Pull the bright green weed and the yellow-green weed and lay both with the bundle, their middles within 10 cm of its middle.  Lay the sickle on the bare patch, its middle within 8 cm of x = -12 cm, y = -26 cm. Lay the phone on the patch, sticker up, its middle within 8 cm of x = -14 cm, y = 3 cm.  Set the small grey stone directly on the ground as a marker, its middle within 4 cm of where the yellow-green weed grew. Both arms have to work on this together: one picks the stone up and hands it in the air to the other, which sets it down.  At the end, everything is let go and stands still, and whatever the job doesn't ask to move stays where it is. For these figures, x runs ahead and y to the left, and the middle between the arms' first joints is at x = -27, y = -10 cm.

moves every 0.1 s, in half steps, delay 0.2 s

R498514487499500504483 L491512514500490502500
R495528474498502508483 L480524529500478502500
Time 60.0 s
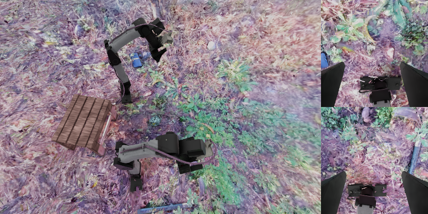C560 R529707294545589507517499402087 L494706467546589507520498402087

R492554449495502515490 L460544557498458502500
R490568431494502517500 L441550580498440502500
R483582415494502519500 L426560595500426502500
R482586409494500521500 L425566599499422504500
R480590406492498521500 L420572602499418506500
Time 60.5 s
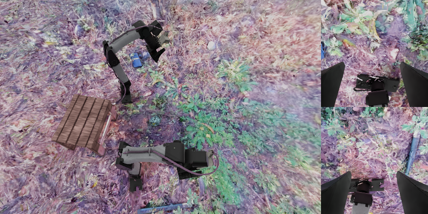C560 R527718285533594503512499401071 L488716476540591514541496409087

R482592407491496523500 L420574602499416506500
R481600402490496527500 L418574602499416506500
R484604399490496531500 L418574602499414506500
R483600401490496529500 L420578604496414507500
R482592407490498529500 L418586602494414509500
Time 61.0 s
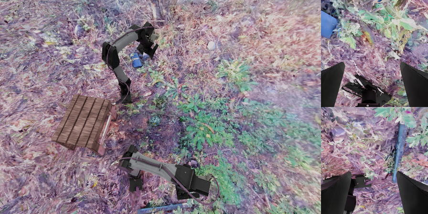C560 R523739266516599499508497400071 L472733498523593530582498444087

R483570425491496523500 L418586602494414509500
R488554440492496517500 L416584601496414509500
R493528464494496509500 L419580598496416509500
R496512479497496504500 L422576592496418509500
R498504489 L439554579500432508500
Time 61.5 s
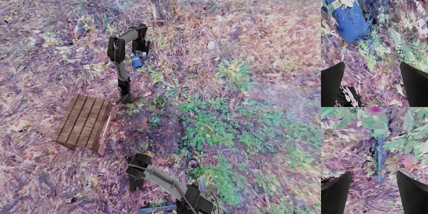C560 R520756251500600495508495400071 L457751520500595532600502495087

R500502492 L454528574509444506500
R501502494 L474500556514464503500
R501502494 L485486542514478501500
R501502494 L492482531510488500500
R499502496 L494482529510492502500
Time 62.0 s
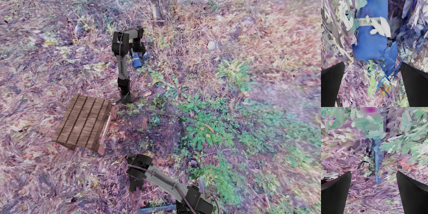C560 R520756250499600494509494401071 L447764529484596524595508530087

L494484527510494502500
L493486523508494502500
L494488519506496501500
L495492513
L499498506
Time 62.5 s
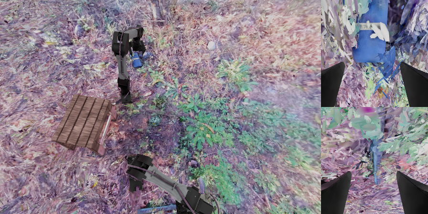C560 R520757249499600494510494401071 L447762532483595526594507533087

hold
hold
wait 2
R500518498 L491512504
R501536496 L482524509
R497562493 L472546507
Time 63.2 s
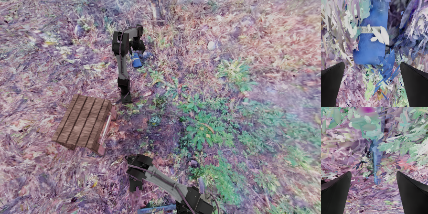C560 R520757249499600494510494401071 L446762533483594528594507534087

R498580491 L468566496494502501500
R495582495 L478580479487504502500
R492578500 L488584469485506503500
R493558503 L496570469487508502500
R493544503 L497558467487508502500
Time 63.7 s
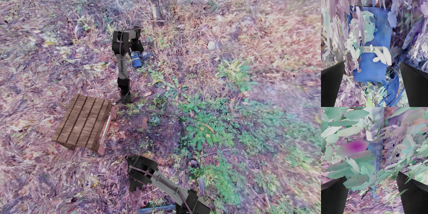C560 R521772247500600494509494401071 L442769539482593532592505538087

R495528503 L499546467490506500500
R495522503 L498540469490506500500
R497520504 L499540467490506500500
R498520502 L498540469490506500500
R498512502 L498534469488506500500
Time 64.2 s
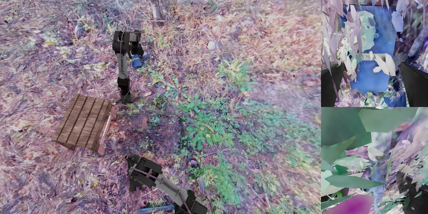C560 R520781247499600494509494401071 L442777538482593532593505537087

R498506502 L498528469488506500500
L500522471490506500500
L500520471490506500500
L500520471490506500500
L500520471490506500500
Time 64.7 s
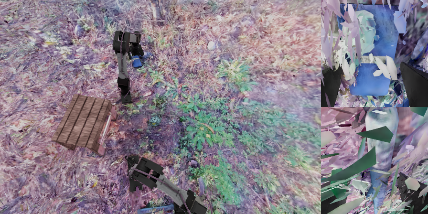C560 R519783248499600494509494401071 L442779537482593531593506537087

L500516478492504498500
L503508486494504499500
L502506492
L502504492
L499504494
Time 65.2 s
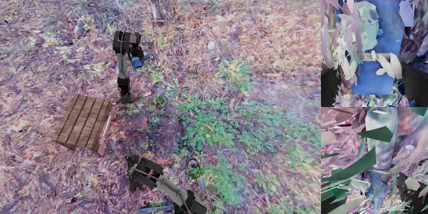C560 R519783248499600494509494401071 L442781535482594529593507535087

L499504494
L499504494
R500500500500500500460 L499504494498500502460
R500500500500500500460 L499504496498500500460
R500500502500500500460 L493504494499498504460
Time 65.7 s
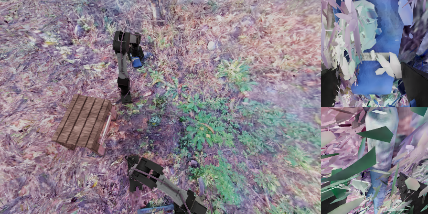C560 R519783247499600494509494401063 L442781535484594528594506535081

R501500504502500500469 L495502495499498504460
R501500504502500500476 L495504495499498504460
R501500504502500500477 L495502495
R501500504502500500477 L493502494
R501500504502500500477 L495504495
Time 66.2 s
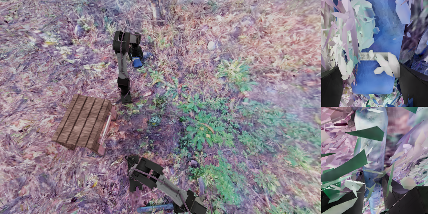C560 R519782247499600493509493401024 L442781535484595528594505534075

R503500505 L495504495
R504500503 L495504495
L495504495
L495502495
L493502494
L495502495
L495504495
L495504495
R502480500 L495482495
R502460500 L495460495
R505420497 L494420499
R519384488492500490490 L499380516508498502490
R524358480489500485490 L514342529521502498490
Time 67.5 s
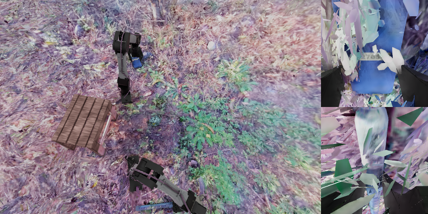C560 R517781249494600498510498400024 L441781531483596522594509534075

R527344479486500481490 L530320535534504495490
R539342498486502479490 L554344495536508493490
R547346520486502481490 L579382455532512492490
R567386561489502483490 L594422419524514491490
R586422591491504484490 L593450396518512491490
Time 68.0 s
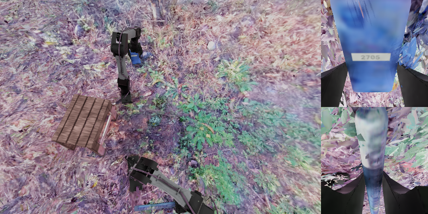C560 R519758249491600500509500400024 L444761524483596520595511529075

R591458613496506489490 L587462391516510491490
R590476618499510494490 L589462394518506491490
R583480621499514494490 L585462393518506489490
R579478624500516492490 L583466392517504487490
R556474634500518490490 L570470386517506485490
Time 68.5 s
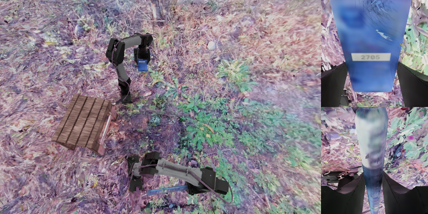C560 R536748270494600499512499401024 L462756498488596524599509511075

R536476642500518490490 L561474380515508485490
R495478644502520490490 L542478374514514482490
R469478643502520490490 L532484372514516482490
R433480629504522493490 L510488369512518482490
R411470619502522488490 L500492369510520482490
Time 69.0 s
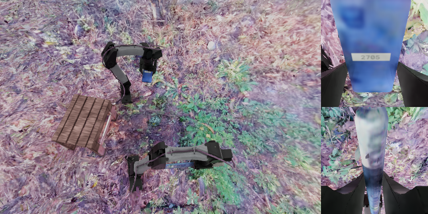C560 R543748300493600500507501400024 L473755469494596528599509491075

R394462607504522482490 L486496371506522481490
R390464600506522483490 L479500371504522480490
R377482581505520485490 L471502370502522480490
R372500566505520487490 L470504367500520480490
R364518538502518488490 L470504365498520479490
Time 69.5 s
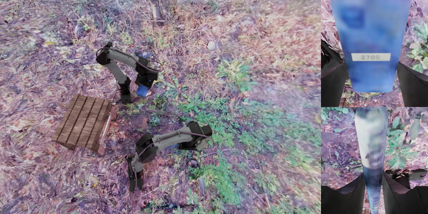C560 R524749324493600502501502400024 L467758439503595531592510461075

R364528517502516488490 L471510363495518483490
R368538496502514490490 L483532394493508484490
R374544487502512488490 L499548416489500483490
R403560486504510489490 L504556450488494487490
R431572490504508489490 L500558478493492493490
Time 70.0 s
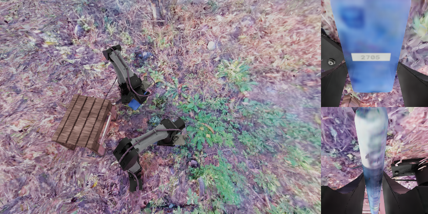C560 R494757330494600502496501400024 L458765414515594531579507440075

R467578493502508490490 L505542487493492493490
R485578493500506492490 L507528485493494494490
R499570496502504492490 L508508481493496493490
R501566494499502494490 L510498480493496493490
R500554492497500493490 L510494480491496492490
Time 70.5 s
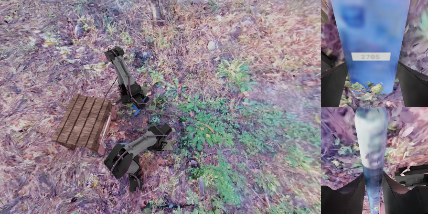C560 R482774330496600504493504400024 L457777413516593532580507441075

R500540492497500493490 L510494480491496492490
R503520495499500494490 L510492480491496492490
R505508497500500492490 L510492480491496492490
R505502497500500492490 L509492484493496494490
R507500497500500492490 L509492487495498495490
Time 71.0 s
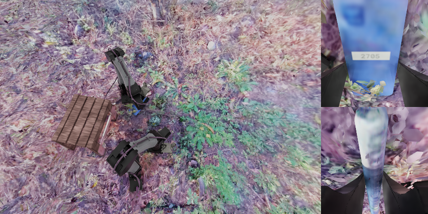C560 R481783329496600503492503400024 L457777412516594531581506441075

R507500497500498492490 L506492489495500497490
R507500497500498492490 L506492489
R507500497502498492490 L506492491
R507498497502498492490 L506492491
R506496499501500494490 L506492493
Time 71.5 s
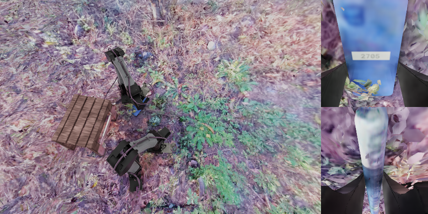C560 R481784329496600503492503400024 L458777411517594530582504442075

R506496501 L506494493
L503496496
hold
hold
hold
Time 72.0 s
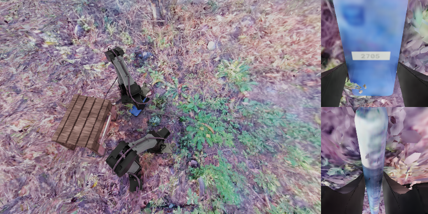C560 R482783328498600503492503400024 L458777410518594529582502442075

hold
R500498502500500500540 L500500500500500500514
R502498502500500500540 L500500500500500500512
R502498500500500500540 L500500500500500500511
R502500500500500500514
R500500500500500500510 L497504504
L497504504
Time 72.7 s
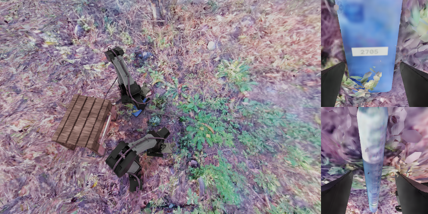C560 R482783329499600503492503400069 L459776410518594528582501442086

L497504504
L497502504
L497502504
R500480500 L498482502
R502460500 L498460502
R505424505 L504420499
R509398508 L511392494
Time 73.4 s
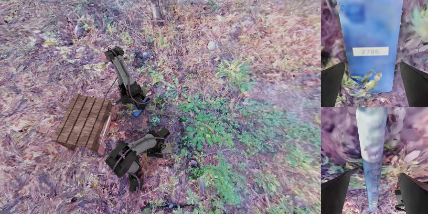C560 R481782328498600503492503400075 L458775410518594529582503442086

R517384506505502495500 L553400499485506503500
R524382503505504495500 L592422509480510508500
R557404483505518495500 L619458528478518520500
R589424463506530493500 L627484530476530526500
R614458444503538495500 L627502528475536532500
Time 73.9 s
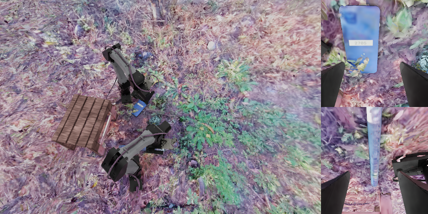C560 R483760328499600503490503401075 L469757412516596523584499445086

R621482435500538498500 L626506524471540531500
R623498429500538502500 L605526513470536525500
R627500430500538500500 L586546507472532519500
R632498433503540496500 L543562499481524514500
R630498433503542496500 L522566494486516509500
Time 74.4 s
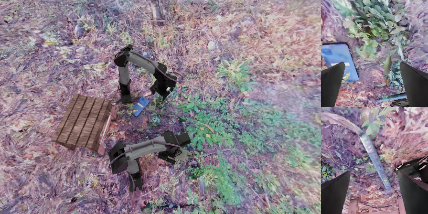C560 R507752316504600505458506409075 L497759419502600508577503436086

R630500431502544498500 L502564492491510506500
R632500431504546499500 L486572499494506509500
R630506433504548499500 L477574503498502512500
R626512434504550501500 L476572505498500512500
R599540447503542507500 L479550504498498512500
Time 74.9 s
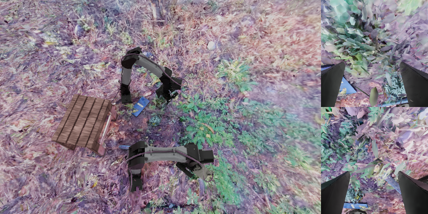C560 R536751302510599504433509426075 L504770418503600501571499429086

R576566456502536511500 L479532504498498512500
R542584472499524514500 L483524503498498510500
R524586480499516514500 L483522503498498510500
R509584487497510516500 L483522503498498510500
R496590489496506520500 L483522503498498510500
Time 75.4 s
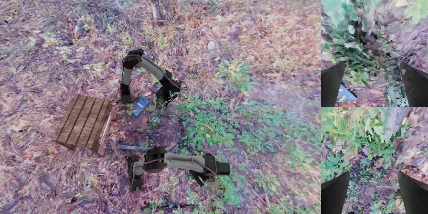C560 R553760294508600503418508443075 L503775418501600501570500429086

R486594489498504522500 L485518503498498508500
R482592490498504522500 L492508500
R481566492496504518500
R483544492497504514500
R485532493498502512500
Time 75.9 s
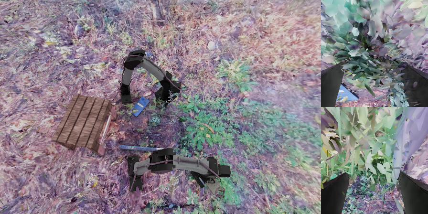C560 R555772293503600501417503445075 L501778419497600501571503430086

R485530493498502510500
R485528493498502510500
R485528493500502510500
R487526495500502510500
R491518496501502506500
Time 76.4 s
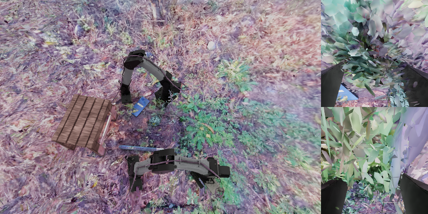C560 R555774293501600500416501445075 L501778419497600501571502430086

R495508497
hold
R501498496
hold
hold
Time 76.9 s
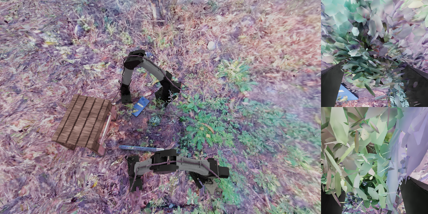C560 R553777293497600501416498445075 L501778419497600501571502430086

hold
hold
hold
R500498500500500500460 L500498500500500500460
R502498500500500500460 L500498500500500500460
R502498500500500500460 L502498498498500498460
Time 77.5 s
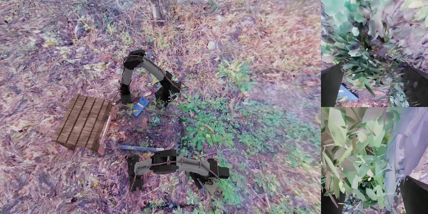C560 R553777292497600501416498446067 L501778419497600501571503430078

R498498500498500500460 L502498498498500498460
R500498500498500500460 L502498498500500498460
R498498500498500500460
hold
hold
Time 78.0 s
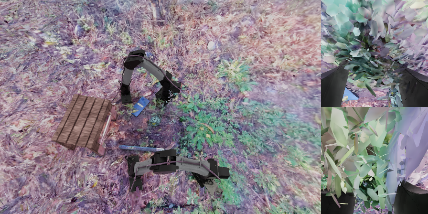C560 R554777292498600501416499446046 L501778419497600501571503430071

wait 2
R500478500498500498490 L502478498
R500458500499500496490 L502458498
R502420498500500490490 L505430497
R504384499501500484490 L507408497
R506356501502498478490 L509404486498500491490
R528346504504498468490 L501408476498500491490
R506358530504490470490 L477432454497500493490
R485376554505484475490 L458456434497500493490
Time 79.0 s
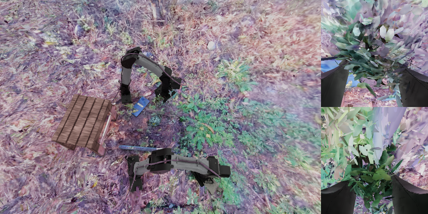C560 R551764292498600500416498446046 L499766419496600501571504430071

R453414590506472483490 L440474423
R439444620504464489490 L425490426
R418472634503460496490 L424508431501494506490
R412490633502462500490 L429518437503492505490
R410494629502464502490 L448536457503492505490
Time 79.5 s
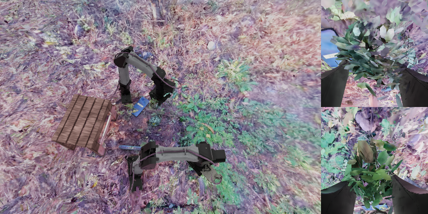C560 R543747306506600500425505434046 L489759406500600500569500427071

R413492625502466500490 L467548471502490502490
R413492625502466498490 L484556489502492502490
R411492625502468500490 L486558497503494505490
R409494626504468503490 L490558500503498505490
R409494624504468503490 L487560502505500507490
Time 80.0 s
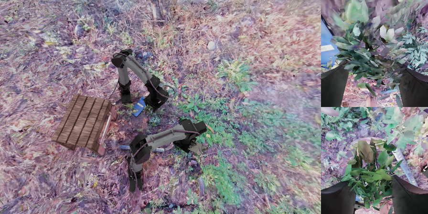C560 R524748332502600499446500416046 L482767398501600499571499429071

R412504623503470505490 L485546503506500509490
R414512621501470506490 L485528503506500509490
R434540603501478506490 L490516500505500507490
R450560586503482505490 L490514500503500507490
R470574555503490505490 L490514500503500507490
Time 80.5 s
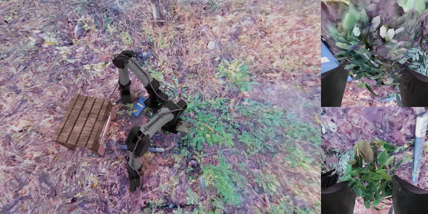C560 R505751356500600497469498405046 L481774399500600499571499430071

R476586528498494508490 L490514500505500507490
R483588513498498508490 L492510500503500505490
R486584507498498508490 L494506499
R484574507498498508490
R484568507501496506490
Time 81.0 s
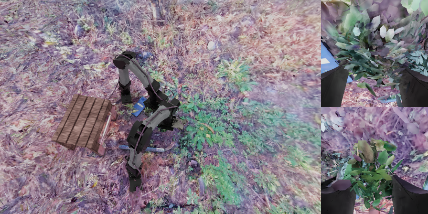C560 R501766364501600498474499404046 L481775399499600500572501430071

R486544507501496506490
R486524507501496506490
R490510510501496506490
R490508510501496504490
R490508510501496504490
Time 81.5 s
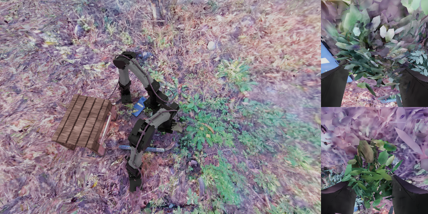C560 R501775364501600497473498404046 L481775398498600500572501430071

R490506510503496505490
R490506510503496505490
R493502507
R493502505
R497500504
hold
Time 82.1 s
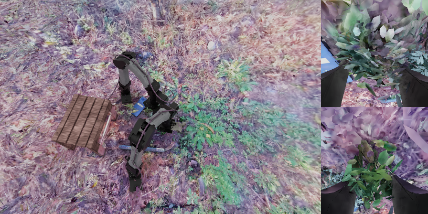C560 R499776364499600498474498403046 L480775399498600500572501430071

hold
hold
hold
R500500500500500500528 L500500500500502500517
R502500500500500500528 L500500500500500500517
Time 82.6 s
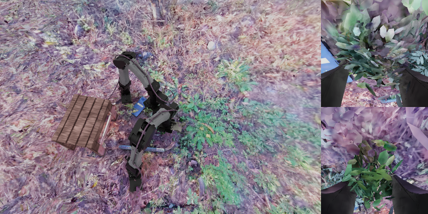C560 R499776365498600498475498403046 L480775399498600500572502430071

R500500500500500500524 L500500500500500500514
hold
hold
hold
hold
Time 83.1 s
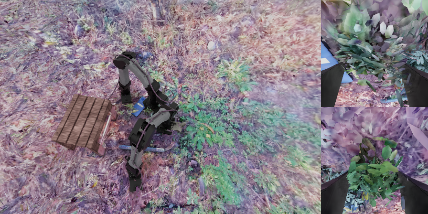C560 R499777365498600498475498403073 L480775399498600500572502430086

R502478500 L500478500
R502456500 L500456500
R503418505 L507422495
R510386512505500495500 L524390484494500491500
R522368504510498492500 L531372480489502483500
R534362495513496488500 L530368482487502483500
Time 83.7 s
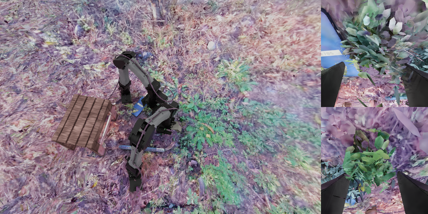C560 R498771363495600494475493403073 L477771401491599505571510430086

R562386457512488482500 L538372485477504475500
R591410425513482478500 L548376485464506466500
R610440390507474475500 L555406491450510457500
R615458376504468472500 L562432496439512451500
R612466372502462472500 L557460501434518452500
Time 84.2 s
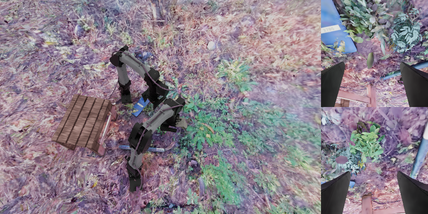C560 R507753357499600497480497402073 L482750398502600494571494430086

R605474366499460473500 L540480506437522457500
R601480363497458477500 L536482501437526457500
R599480363495458476500 L533476497436528454500
R599480365495458476500 L534472495434528454500
R598478369495458476500 L530470494432528453500
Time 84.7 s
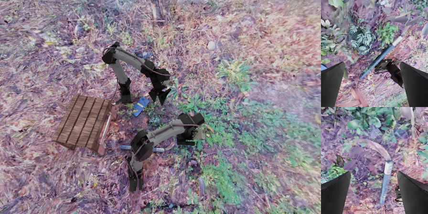C560 R531751333513599502496502400073 L498746399534581453556442441086

R588502387496460479500 L526470495432528453500
R582526407498462481500 L522474494431530457500
R546550444500472492500 L517484495435528468500
R510566471500480502500 L511490498435528477500
R492548490499488506500 L502492500447524489500
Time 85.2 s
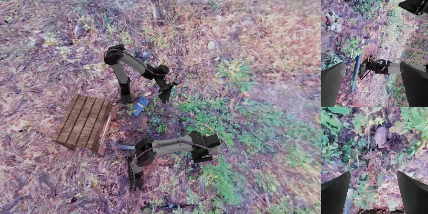C560 R551752310529596504515499401073 L511742398552533422515406470086

R491522494501494504500 L497500504458520506500
R497506495 L493498505474514515500
R499502496 L496496509487508516500
R497502495 L498490510492504509500
R497502495 L502488511
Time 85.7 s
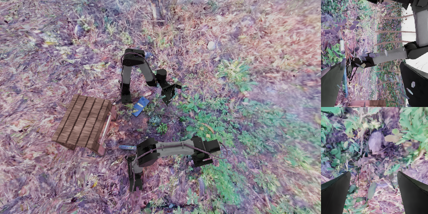C560 R551759308527596505522499403073 L514742397545502411500400497086

R499500496 L504490511
R499498496 L504492511
R501498496 L505492507
L503494505
L504496503
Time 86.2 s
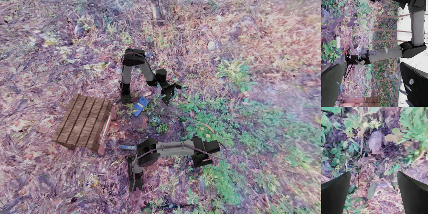C560 R551759308526596506522500403073 L513741398544502410504400500086

L504496501
L504496501
L504496501
L504496501
L504498501
L502498498
L502498498
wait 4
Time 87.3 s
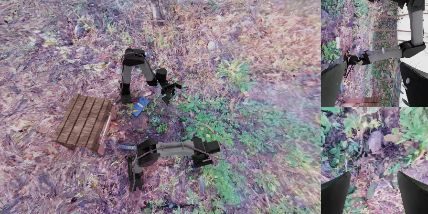C560 R551759308526596506522500402073 L514740398544501410503400500086

R500510498494502507500
R501522496489504514500
R504544493480508527500
R510562492473510533500
R510574490468512538500
R511574494466512538500
R513576497470510527500
R513578497476508516500
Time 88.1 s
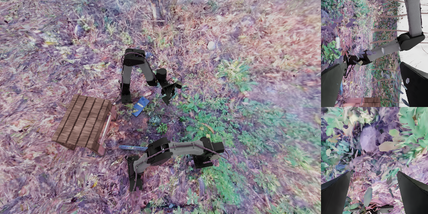C560 R550770305503600493519493402073 L514740398544501410503400500086

R507568497484506507500
R506560501489504502500
R499548504492502500500
R485546501493500507500
R481544502492500509500
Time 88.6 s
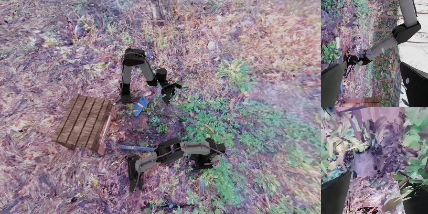C560 R552782305495599485516486402073 L514740398544501410503400500086

R483542503492500509500
R485534503493500507500
R485528503493500507500
R487522503493498507500
R487520503494498507500
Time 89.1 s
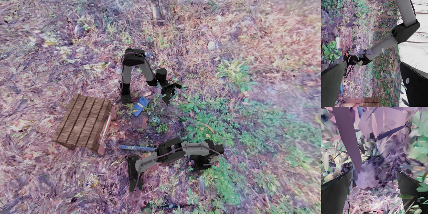C560 R552786304494599484516485402073 L514740398544501410503400500086

R489520504494498507500
R489520504494500507500
R489518504495500505500
R491514502
R489514502
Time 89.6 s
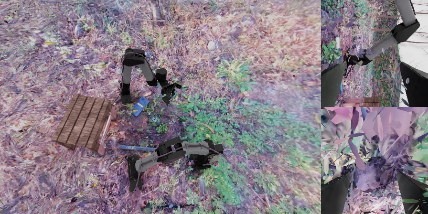C560 R551787304494598483516484403073 L514740398544501410503400500086

R491514502497500505494
R491514502497500505494
R491514502497500505488
R492514498497500504488
R493512496497500504488
R493512493497502504488
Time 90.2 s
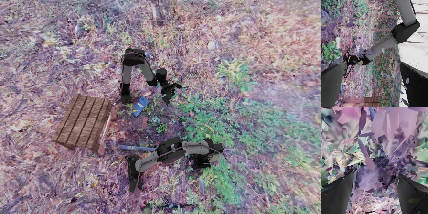C560 R551787305494598482517483403062 L514740398544501410503400500086

R493512496501502504488
R492512500503502505488
R491512502505502505488
R491512504505502505488
R491512504505502505494
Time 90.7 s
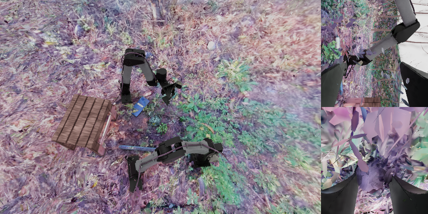C560 R551787304494597478517479404044 L514740398544501410503400500086

R491512504505502505494
R491512504505502505494
R491512504505502505504
R491512504505502505500
R491512504505502505500
R491512504505502505500
R491512504505502505500
R491512504505502505500
R491512504505502505500
R491492504505502505500
R493472505505502505500
R498430508511500498500
R516388511517496485500
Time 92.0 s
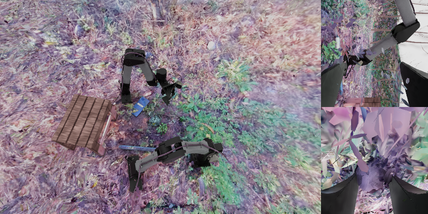C560 R550787304493597478517480404044 L514740398544501410503400500086

R535344519530490465500
R544308525539484451500
R535292550552474437500
R521302566560466435500
R491348596568456438500
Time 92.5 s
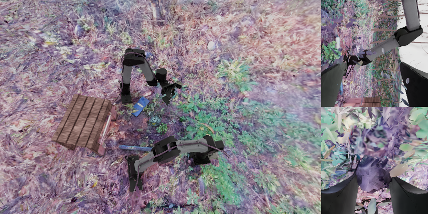C560 R549772307498599488521489403044 L514740398544501410503400500086

R461396621570446447500
R439430639571440453500
R430440655570436455500
R425438658571434453500
R424432654571434453500
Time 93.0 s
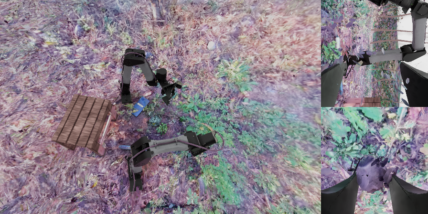C560 R548753325534589531544514411044 L514740398544501410503400500086

R418432651570434455500
R415434648568434455500
R410436643568434457500
R405438638565436460500
R407442628562438466500
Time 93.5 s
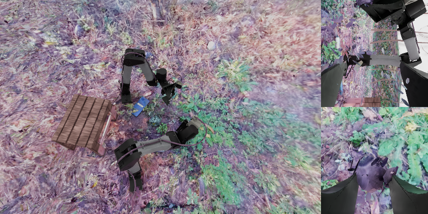C560 R539748357538551577581522445044 L514740398544501410503400500086

R411452619555440470500
R425478589538450483500
R438490565526460491500
R459484532517476495500
R473478513509486498500
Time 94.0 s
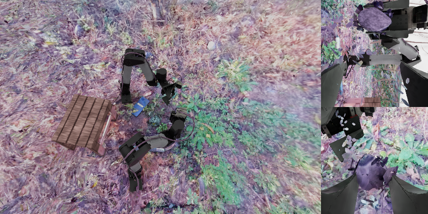C560 R527741383515508599598509484044 L514740398544501410503400500086

R483476503504492499500
R489472502505492495500
R489472502505494495500
R490472500505494495500
R494474501505496495500
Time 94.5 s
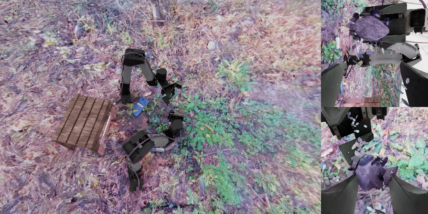C560 R523742385509504600599511491044 L514740398544501410503400500086

R496474501506496493500
R498474500506498493500
R500476500506498493500
R502480500503500495500
R502486500
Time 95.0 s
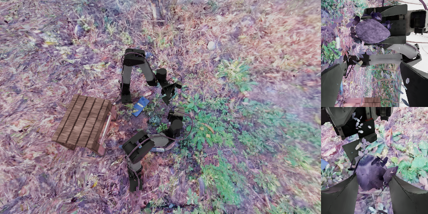C560 R522741386506503600599510493044 L514740398544501410503400500086

R504490501
R504494501
R504498501
R504498501
R504498501
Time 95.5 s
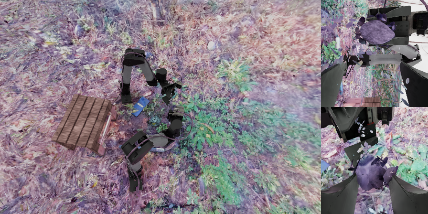C560 R522739385506502600599509494044 L514740398544501410503400500086

R504498501
hold
hold
hold
hold
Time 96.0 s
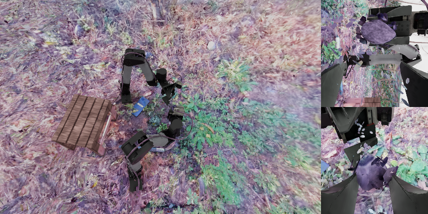C560 R522739386506502600599509494044 L514740398544501410502400500086

L509496486
L517492469
L529490449
L534492435
L538496434
L539498439502494502500
L537502446502492502500
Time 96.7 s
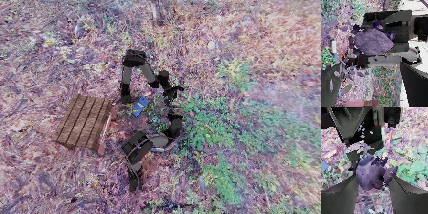C560 R522739386506502600599509494044 L517738390542501409502400500086

L534504452502494500500
L524506470500494500500
L515506485
L507506495
L505502497
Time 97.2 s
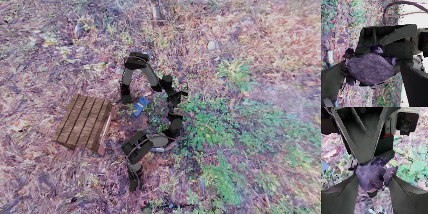C560 R522739386506502600599509494044 L523738380543501410502400499086

L503500496
L501500496
L501500496
L501500496
hold
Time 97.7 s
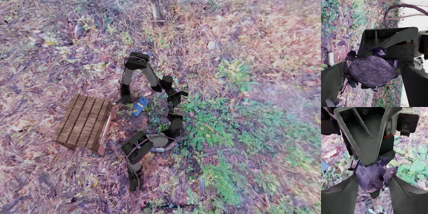C560 R522739386506502600599509494044 L523738380544501410502400499086

hold
L500500500500500500492
L500500500500500500492
L500500500500500500484
L500500500500500500484
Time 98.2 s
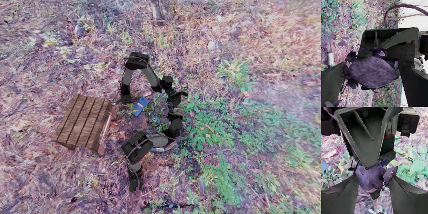C560 R522739386506502600599509494044 L524738380544501410502400499081

L500500500500500500484
L498502500502500502484
L498502500502500502484
L498502500500500502492
L498502500500500502492
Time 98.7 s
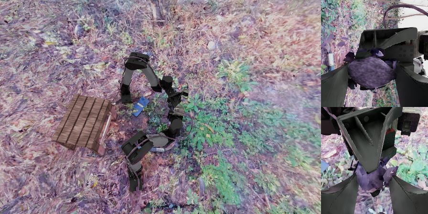C560 R522739386506502600599509494044 L524738380544501410502400500065

L498502500502500502492
hold
hold
hold
hold
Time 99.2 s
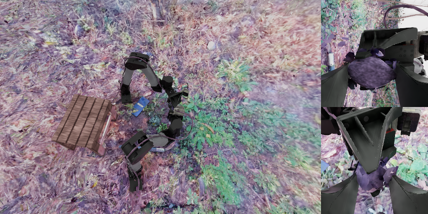C560 R522739385506502600599509494044 L524738380544501410502400499065

R502498500500500498522
R502498500500500498522
R500500500500500500515 L498496502
R498506500 L500494502
R498506500 L500494502
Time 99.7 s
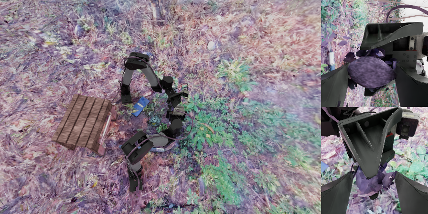C560 R522738386506501600599508494065 L524739380544503410504400499065

R498506500 L500494502
R497506477 L500496502
R497504456 L500496502
R505496424493504503500 L490496520
R518492402487508505500 L482498539
R537478397477512501500 L464504566512500500490
R551466402472514498500 L455508589522498502490
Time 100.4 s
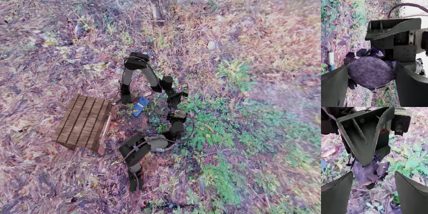C560 R524737379509503600599509490065 L523739380545503410503400499065

R567444412472516488500 L455514581544498503490
R579428414474516478500 L459518559560498498490
R581430414472516476500 L470516547572502486490
R585438413472518478500 L496506548579500475490
R576454428473516480500 L512508553583498474490
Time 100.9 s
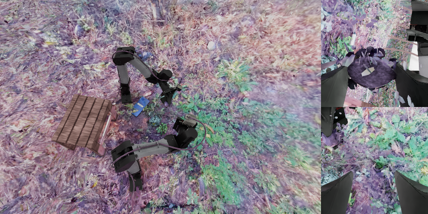C560 R536730358521527594595515474065 L512746394543534416526407475065

R567476440476514487500 L513516556586496481490
R544504464483508494500 L509524555586494489490
R530512482491504496500 L507524555587494493490
R516518493 L506524558587490495490
R511518494 L508522563586488497490
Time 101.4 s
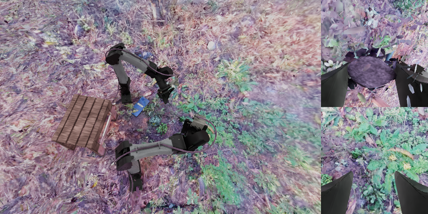C560 R547720346533537587593502464065 L506752403541572445526432431065

R509516496 L507522567588486500490
R509516496 L506524569587484503490
R507514497 L510552563577484503490
R502508498 L511576557567484501490
L510586543545486501490
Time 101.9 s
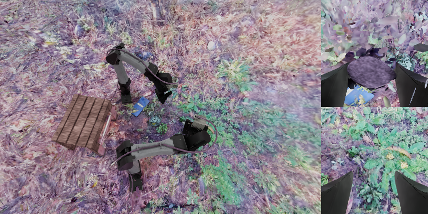C560 R548722345533538586593501464065 L502758412538592490529478407065

L501596533528486502490
L493596525517488506490
L488590518511492506490
L487574512509494506490
L485560511507494507490
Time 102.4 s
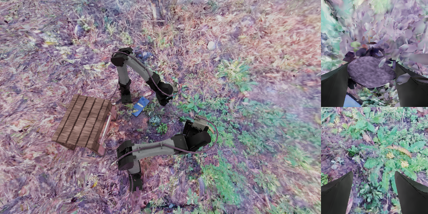C560 R548722345533539586593502463065 L505773417540591511532497405065

L488540510507494507490
L488528508505494505490
L490520508505494505490
L490518508505494505490
L490518508505494505490
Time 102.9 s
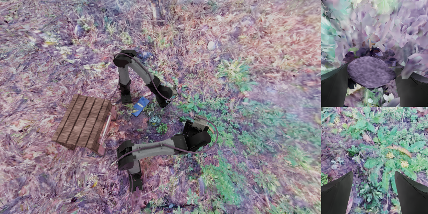C560 R548722345533539586593502463065 L504779417539591513533499406065

L490518508505494505490
L491516506503496505490
L493510505
L495504503
hold
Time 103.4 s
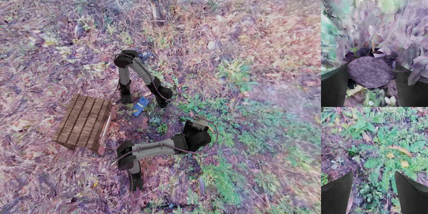C560 R548722345533539586593502463065 L503781418538591515535501406065

hold
L498502500500500500523
L498502500500500500523
L498502500500500500516
hold
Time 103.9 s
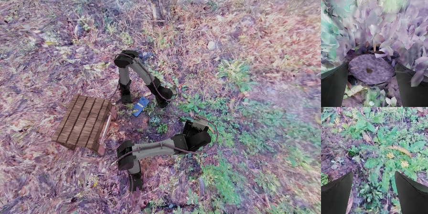C560 R548722345533539586593502463065 L503782418538591515535501406078

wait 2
L500482500
L500466500
L502432498
L511402494
L520370492495502487500
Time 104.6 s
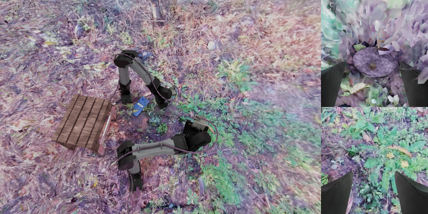C560 R548722345533539586593502463065 L500781419534592517536504407086

L522352494493502484500
L510354500493502484500
L505364505493502484500
L503388507493502484500
L507408506493502486500
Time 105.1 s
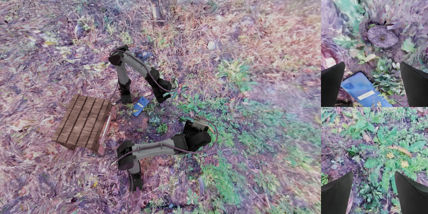C560 R548722345533539586593502463065 L497760421531593518536506407086

L510436502494502489500
L512456500496504491500
L512468500496502491500
L512468500496502491500
L515468499496502491500
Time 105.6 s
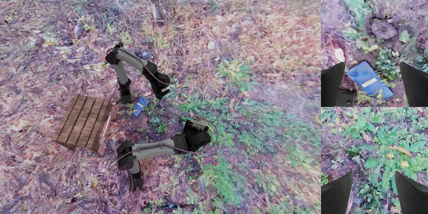C560 R548722345533539586593502463065 L496751422534593517536504407086

L513468498496502491500
L510474500495502493500
L506484501
L504494501
hold
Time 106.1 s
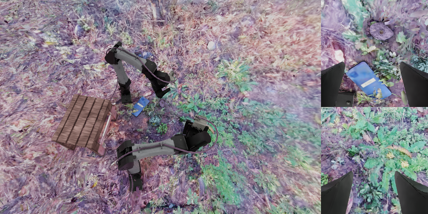C560 R548722345533539586593502463065 L497747422537591516535502406086

hold
hold
hold
hold
hold
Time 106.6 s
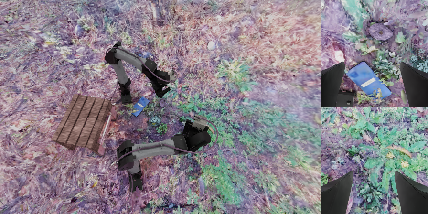C560 R548722345533539586593502463065 L498747422538591515534501406086

hold
hold
hold
hold
hold
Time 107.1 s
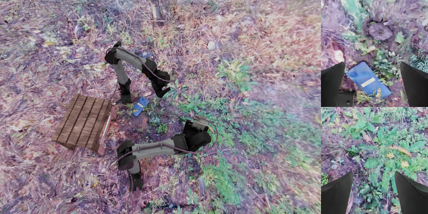C560 R548722345533539586593502463065 L498747421538592515534501406086

hold
hold
hold
hold
hold
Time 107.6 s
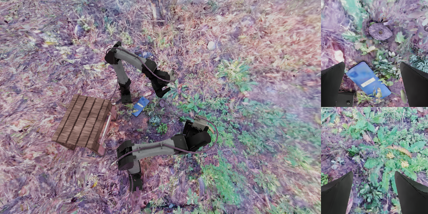C560 R548722345533539586593502463065 L498746421538592515534501406086

done
